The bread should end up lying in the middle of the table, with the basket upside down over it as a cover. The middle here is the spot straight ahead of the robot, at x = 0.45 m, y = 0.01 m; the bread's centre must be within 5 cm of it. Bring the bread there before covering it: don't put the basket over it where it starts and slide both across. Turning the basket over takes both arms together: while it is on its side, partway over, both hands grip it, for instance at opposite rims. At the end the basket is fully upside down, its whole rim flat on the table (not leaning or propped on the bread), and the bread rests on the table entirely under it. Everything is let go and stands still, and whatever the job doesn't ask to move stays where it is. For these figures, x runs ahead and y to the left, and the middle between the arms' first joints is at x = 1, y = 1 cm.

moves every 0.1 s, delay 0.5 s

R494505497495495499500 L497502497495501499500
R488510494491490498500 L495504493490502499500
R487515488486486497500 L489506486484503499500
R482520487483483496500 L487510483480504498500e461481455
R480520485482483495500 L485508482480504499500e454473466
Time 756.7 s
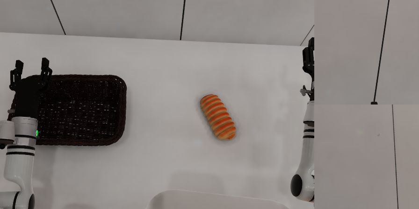C563 R602634366518470594598496479062e587618253 L427647360498481598599484499062e436622242

R481521486481484493500 L486509483479505499500
R478521485481484493500 L487507484479505499500
R477522485480484492500 L488507483479505499500
R475524484479486490500 L488507484480505499500
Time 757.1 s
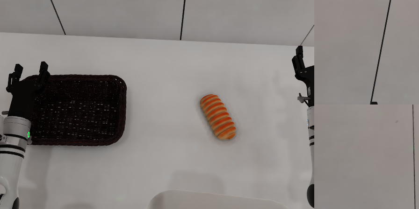C563 R592640363498488599600492501062e599616241 L425650357502503600598481498062e427618230

R473524484479488489500 L488507485480505500500
R470525483478491490500 L488505486480506500500
R470524483478494490500 L488504487480506500500
R466525482477498491500 L485502489481506501500
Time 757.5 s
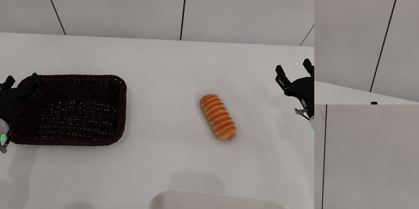C563 R582650357474518595595489528062e613608235 L420654350510533594597477498062e409603225

R462527481476500492500 L484500491482506501500
R461525482476503493500 L483496494482506501500
R463524483476506494500 L487493498484508501500
R466519486480506496500 L493493501485509501500
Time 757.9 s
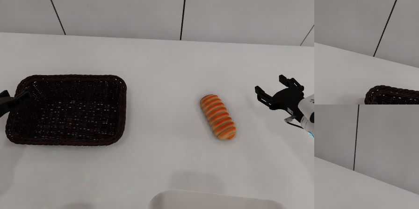C563 R571661351468552580589487544062e616604239 L416660342517560578596473500062e396578237

R472517488483505496500 L495498497484508500500
R480512492488504497500 L499500499489507500500
R485507495493502499500 L501501499494505500500
R492504497496501500500 L502501498497503499500
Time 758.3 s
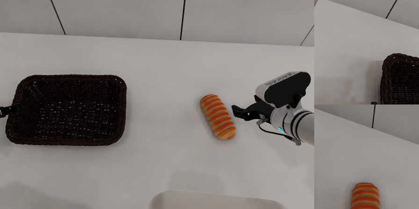C563 R557673343478580556591495541062e605610251 L409663334523580555596471503062e398553261

R496502498
R497501499
R498501498
R497500498
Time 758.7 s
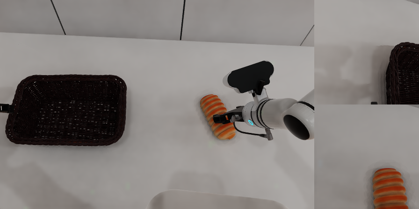C563 R549678340485589542593499536062e595610263 L407663332526588539596471501062e405548273

R497500499
R498500499
hold
hold
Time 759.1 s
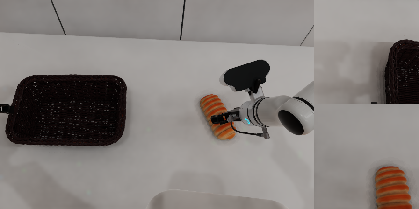C563 R549679340485590541593500536062e594609264 L407663332527589538596471500062e406549274

R495504506503499501500 L504505504499497502500
R490507513506498503500 L507509508499493505500
R492515511505499502500 L513516512499493506490
R496520507503500501500 L514522515499492507490
R498519502 L512523513500495504486
R500515500 L510522510500499501491
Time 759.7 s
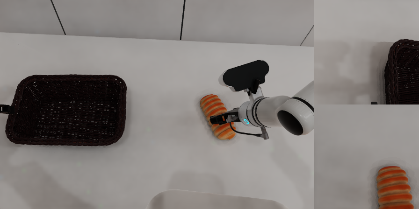C563 R547679341484589542593500536062e593610264 L407664333524589538596472503062e407549275

R501510500 L501518507500500500491
R500507500e503497503 L502515505500500500495
R500504499e505496504 L501510502500499500495
R504501502 L502507501
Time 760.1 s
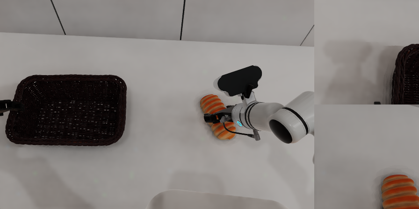C563 R545685344481586547593500537062e591612262 L412672338514591539597480513050e411551279

R507499504501500499472 L499503501500500500460
R506499503501500499472 L499501501500500500461
R507499503501500499483 L499501499500500500476
R506499503501500499482 L499501499500500500489
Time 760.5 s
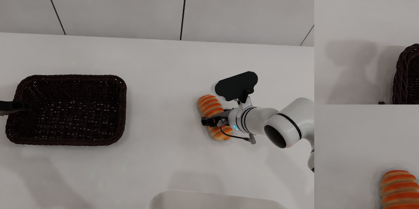C563 R543689343480587546593501538062e591612262 L413678341513591539597481512040e412556282

R504499502500500499482 L499501499500500500489
R502499501 L499501499499500500489
hold
hold
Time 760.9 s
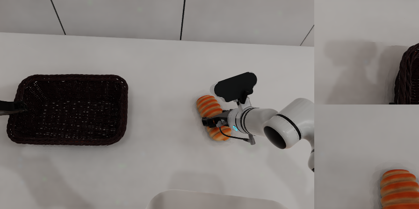C563 R544689344480586546593501538053e591612262 L413678341513591540597480513012e413557282

hold
hold
hold
R497489500 L500488499501503498490
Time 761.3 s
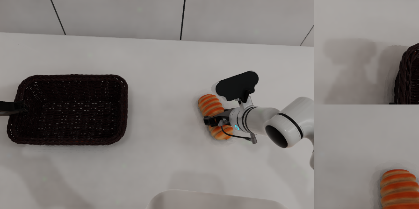C563 R545689344481586547593500538053e592611263 L413678341514591539597480513012e413557283

R493478499 L501476499501506495490
R481474500501491501490 L508460500508508494490
R473477498501483500490 L517448503515509494491
R473486498500480500490 L521453501520503495491
R473495497500478500490 L516463500524499498491
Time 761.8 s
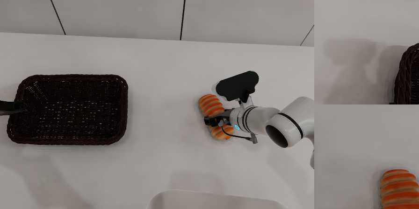C563 R545687344482587546593500538053e592611264 L414677341516591539597479510011e411555281

R476500498500478501490 L512475492522496497491
R485499499500488501490 L499489489511495496491
R486499500499489500490 L500490489512495496491
R478500498500481500490 L508481499519499499491
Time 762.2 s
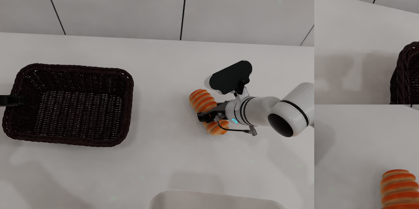C563 R535679343472587541582500557053e593607268 L420659343527580553596475490011e403551268

R474498499500479501490 L510485494517498495491
R473503497499479501490 L502494494510498497491
R469508495499479501490 L505490499508499496491
R475516493498487501490 L504491502505500497491
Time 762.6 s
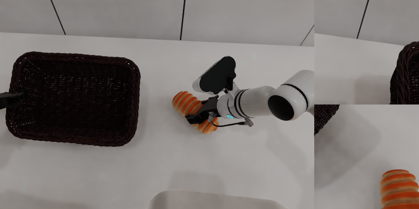C563 R528679342463587532565500576053e591603274 L423651342527563573596479483011e393561245

R483520494498496501490 L502494502502500498491
R489519495 L501495503
R490514495 L502494503
R492510496 L502494503
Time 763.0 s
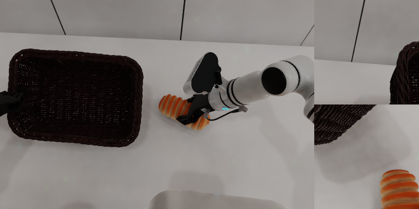C563 R519680342454587520536498593053e584599280 L426647340528549583596479480011e392574230

R493507495 L502494503
R493503495 L502495503
R494502496 L501497502
R494502496 L501498501
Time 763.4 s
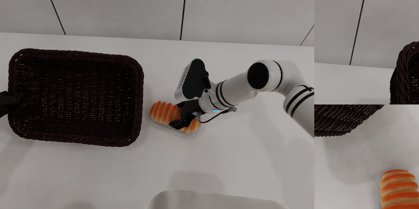C563 R516687342454587517533499594053e576598282 L426647339528548583596478480011e393575229

R494502496
R494501496
R497501497
R498500498
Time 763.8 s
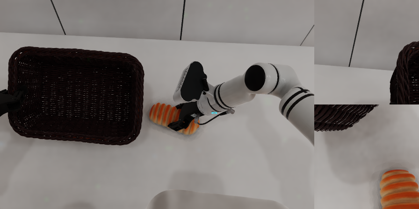C563 R515688342454587517534499594053e575598282 L426646340528547583595478480011e393575229

hold
hold
hold
R500500500500500500514
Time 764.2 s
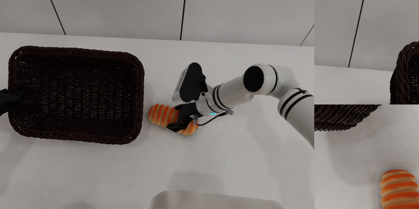C563 R514688341453587517533500594053e574599282 L426646340529547583595477480011e393575229

R500500500500500500510
R500499500500500500508
hold
R500498500
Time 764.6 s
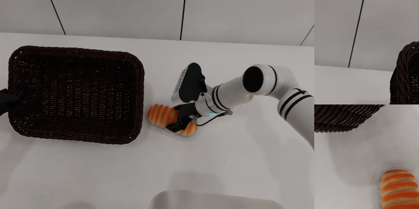C563 R514688341453587517533500594053e574599282 L426646340529547583595477480011e393575229

R501497500
R502495501
R504493502
R505490504
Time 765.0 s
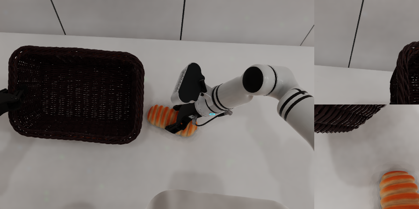C563 R513688341453586517533500594061e575599282 L426646340529547583595477480011e393575229

R505489505
R506482505
R506475504
R505463506504498500500
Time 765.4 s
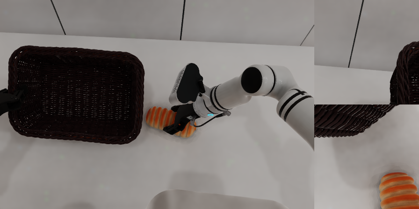C563 R512687340452586516533501594061e575599282 L426646340529547583595477480011e393575229

R504455507508495501500e528485505
R504448507510494501500e530481505
R505445507510494501500
R504443507510494501500
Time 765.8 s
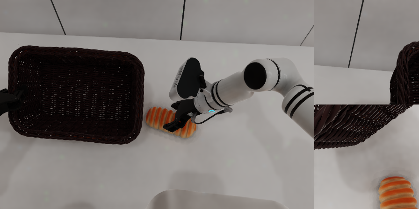C563 R512680340452586516533501594061e580597282 L426646340529547583595477480011e393575229

R504443507510495502500
R500442507510494502500
R497442506510494501500
R483447506510494501500
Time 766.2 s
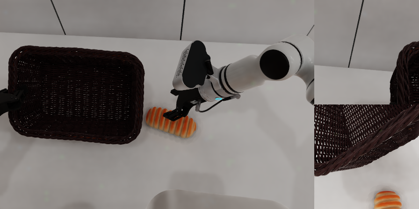C563 R511660341449583521525491596061e589591283 L426646340529547583595477480011e393575229

R472453506510494502500
R460465506509495502495
R453476506508496501495
R451486501505496501494
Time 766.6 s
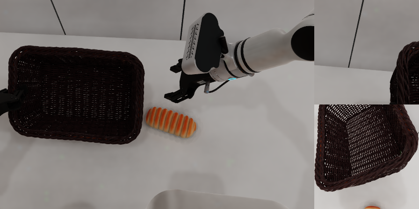C563 R508634342444578528516477596061e593583286 L426646340529547583595477480011e393575229

R455489501504496501500
R468493501503498501500
R478495500502498500500
R490498500e493494502
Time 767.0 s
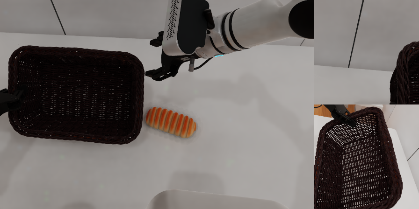C563 R495622345441574533511467594058e587577290 L426646340529547583595477480011e393575229

R496498500
hold
R501497503
R501497503
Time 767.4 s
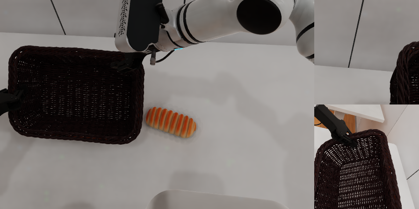C563 R481619346439572534507463593055e577575293 L426646340529547583595477480011e393575229

R502498503
R502498503
R502499502
hold
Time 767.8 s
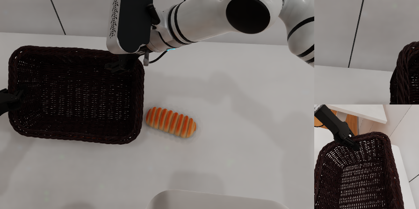C563 R479619345439572533506463593055e575574293 L426646340529547583595477480011e393575229

hold
hold
hold
R492510505499500501491
R484519510498499502491
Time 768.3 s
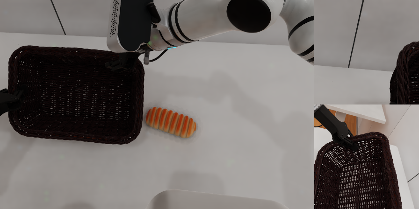C563 R480619346439572533507463593055e574574293 L426646340529547583595477480011e393575229

R479524506497499501488
R479521502498499501492
R483516499499499501492
R487514498498499500495
R489509498
R491506497
R493504495500500500464
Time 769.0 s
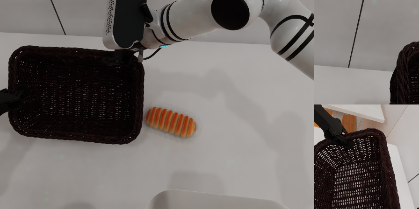C563 R475625351438571533507463593040e569575293 L426646340529547583595477480011e393575229

R495504495499500500464
R496503496500499500478
R497502498500499500485
R497502498500499500485
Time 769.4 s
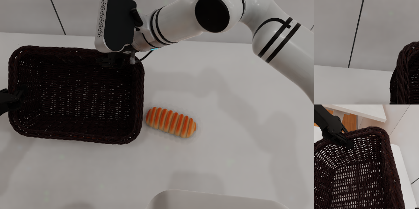C563 R472629353438571532507464593036e565576293 L426646340529547583595477480011e393575229

R498502498500500500485
R498501498
R498500498
R498500499
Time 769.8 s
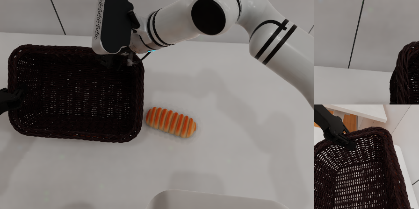C563 R471629352438572532507464593016e564576292 L426646340529547584595477480011e393575229

hold
hold
hold
R510496505504500501490 L512498509501501501506
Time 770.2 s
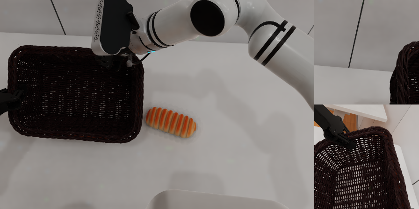C563 R471630352438572532507465593016e564577292 L426646340528547583595477480011e393575229

R521492512508499501490 L523496517
R538489521514500500490 L541495528502503501500
R548488525519500500490 L551496535503504503500
R552494523521500500490 L555500535503504503500
R550498520521501500490 L554504532503503502500
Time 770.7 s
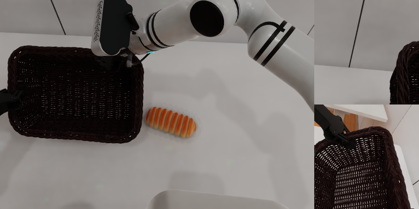C563 R472630352438571533506462592016e568578292 L426647341528548583596479480011e393578230

R546504514520500500490 L551508527503503502500
R544507510520500499490 L548510524504502502500
R541513505520501500490 L545513520504502502500
R539516502520500500490 L543516517505501502500
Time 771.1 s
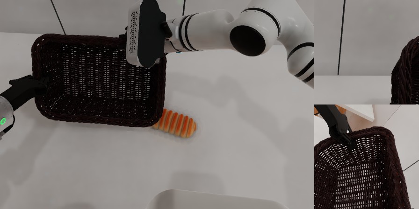C563 R488626359437561549505440580015e583584288 L443646353528547584596486476010e399592236

R534520496519500500490 L538518512508500501500e554538496
R530522492519500500490 L535519509511500500500
R525525488519500500490 L531521503515499497500
R523525485519500500490 L528520500518500497500
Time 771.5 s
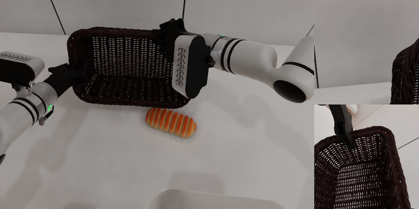C563 R506628364438543565504418558015e598595276 L460651362527545585596493473010e414609243

R517523483517500500490 L523518496517499496500
R513519482515500500490 L520514495516499497500
R509516484512500500490 L515510494513500497500
R505514485510500501490 L512508493510501498500e512495533
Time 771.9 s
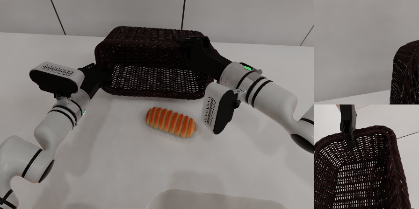C563 R518635361437522575502405530015e603606260 L472658366526529592596503472010e433621242

R502509488507500501490e486510490 L508504495508501499500
R500506491505500500490 L507503497506501500500
R500504495 L507501499
R500503499 L506500501
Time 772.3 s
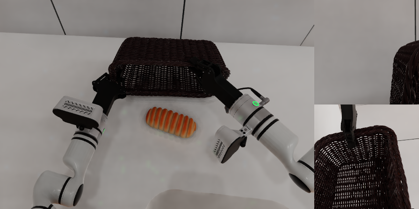C563 R524643354437505578500400506015e600614249 L478665364526506596596506474010e448624245

R499502499 L506501500
R499502499 L505501500
R499502499 L505501499
R499502499 L505501499
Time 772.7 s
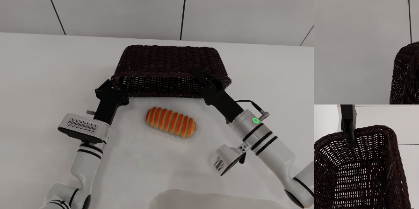C563 R524645351437498578500400497015e596617246 L479665363525497597597507475010e452622255

R499502499 L505501499
R499502499 L505501499
R499505499499500500508 L505504499499501500508
R499508499 L505507499
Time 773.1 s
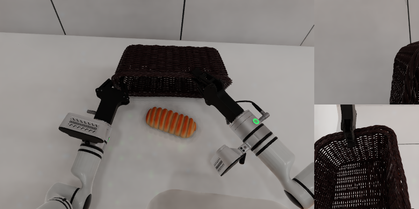C563 R524645351437497578501400497015e596617246 L479665363525497597597508475010e453622257

R499507499 L505506499500501500531
R500506500 L504502499501501499531
R501506500 L500502499501500499519
R502506501 L496504499
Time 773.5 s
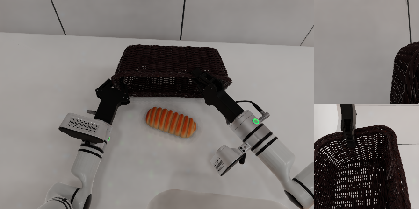C563 R524645351437497578501400497015e596617246 L479665363525497597597507475010e453622257

R502506501 L495504489
R502506500 L492504479
R503505500 L484506464499499500511
R503505500 L476506452498499500511
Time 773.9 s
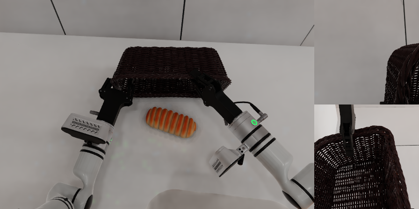C563 R523645350437497577501400497016e595617247 L481666362527497596596507473040e453622257

R503506496498501499508 L461509455498498501516
R503508491 L451508463498498500511
R504510484497500499500 L444501477498498501508e462489483
R504512480496500499500 L443495486e460486489
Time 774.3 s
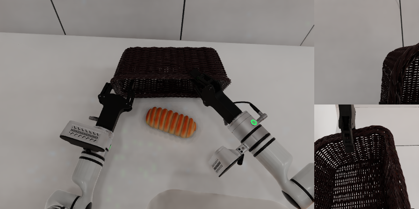C563 R523645350437497577502400497016e595617246 L480665354528495596596507472044e448623249

R505515478496501498500 L445492494
R506517477495501498500 L452492497
R506519475495500499500e509498484 L466494499
R505517476496500499500 L475498499
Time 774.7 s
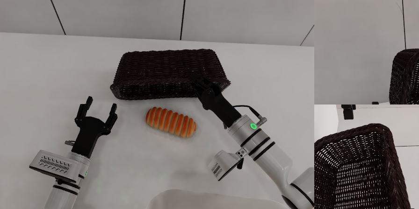C563 R523646346437498578502400499016e595618243 L464665340527496596596507473060e435622236

R505510479503497493514 L486501499
R504505481509493486509 L492503499
R505506482509494486509 L495503500
R505511482507496488500 L495504500
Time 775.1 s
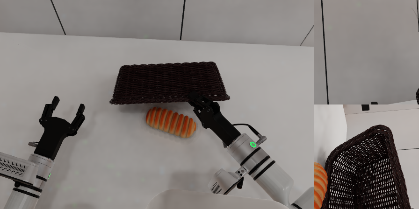C563 R523654336437504578501400506015e597618236 L446661339527496596596507473062e424618234

R505518481505496489507 L495504499
R504520482505496488505 L496504499
R504524484503496489506 L497503500
R504526486501496490500 L498502500
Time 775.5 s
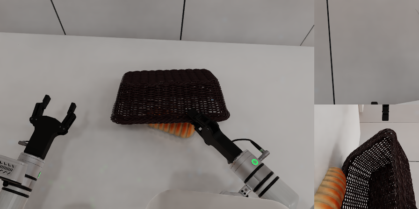C563 R523658328433509574486401499026e600617232 L444660339527496596596508473062e422616234

R503525488498497491505
R501524491496498493500
R502522493495497493505
R502521495494497493500
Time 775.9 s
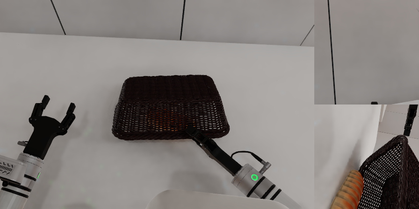C563 R523667320431517570470405493034e601616229 L443661339526497596596507474062e421616234

R502515497494499495506
R503512498492501497505
R505506498489505501508
R508502498486508504506
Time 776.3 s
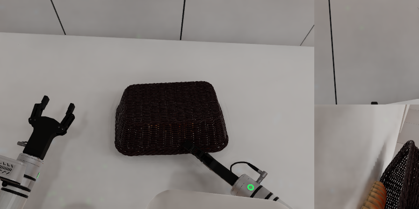C563 R523678315431529566460408498040e601616230 L443661339526497596596507474062e421616234

R507501496484510505508
R505500496484510505506
R504497495485510507509
R506497495485510508506
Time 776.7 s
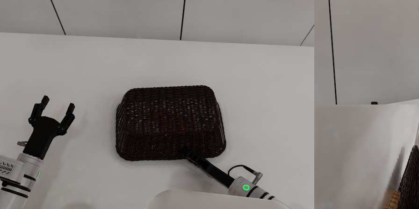C563 R523684314433540563457410511048e603615231 L443661339526497596596507474062e421616234

R507498495485510508505
R506498495486509507500
R506499498492505503500
R505499501
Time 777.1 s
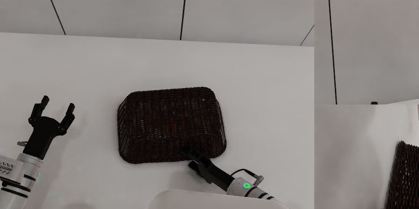C563 R524685312438548562471413539057e605614229 L443661339526497596596507474062e421616234

R504499501
R503498502
R504499502
R504499502
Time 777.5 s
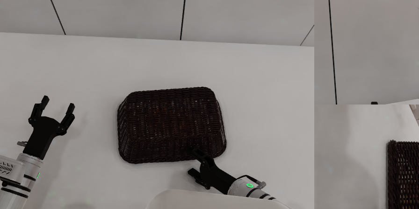C563 R524684309440553559485419557061e607613228 L443661339526497596596507474062e421616234

R502498501
hold
hold
hold
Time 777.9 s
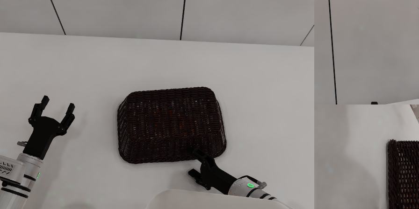C563 R525685309440554559485420558061e607612228 L443661339526497596596507474062e421616234

hold
hold
R502493490
R503486480
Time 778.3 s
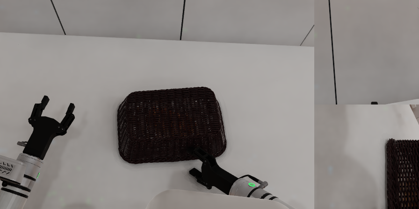C563 R525684310440554560485419557061e608612227 L443661339526497596596507474062e421616234

R519473479
R534462482
R538464490
R534471495
R524479498
R516487498
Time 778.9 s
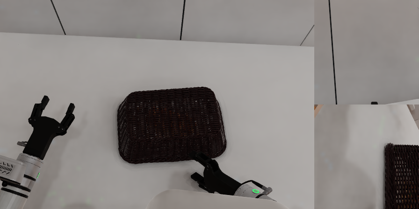C563 R530675303440553560485419557061e614605221 L443661339526497596596507474062e421616234

R507494499
R502498500
hold
hold
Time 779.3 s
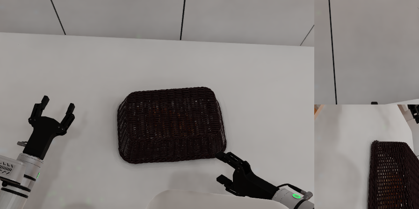C563 R541665301440554560485419557061e623595219 L443661339526497596596507474062e421616234

hold
hold
hold
hold
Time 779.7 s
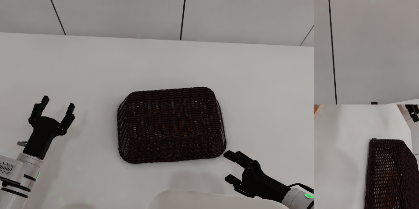C563 R543663300440554560484419557061e625591219 L443661339526497596596507474062e421616234

hold
hold
hold
hold
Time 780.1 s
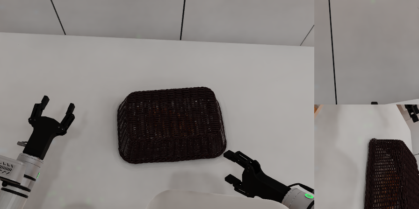C563 R543663300440554560485419557061e625591219 L443661339526497596596507474062e421616234

hold
hold
hold
hold
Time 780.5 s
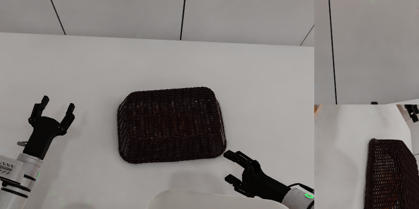C563 R543663300440554560485419557061e625591219 L443661339526497596596507474062e421616234

done
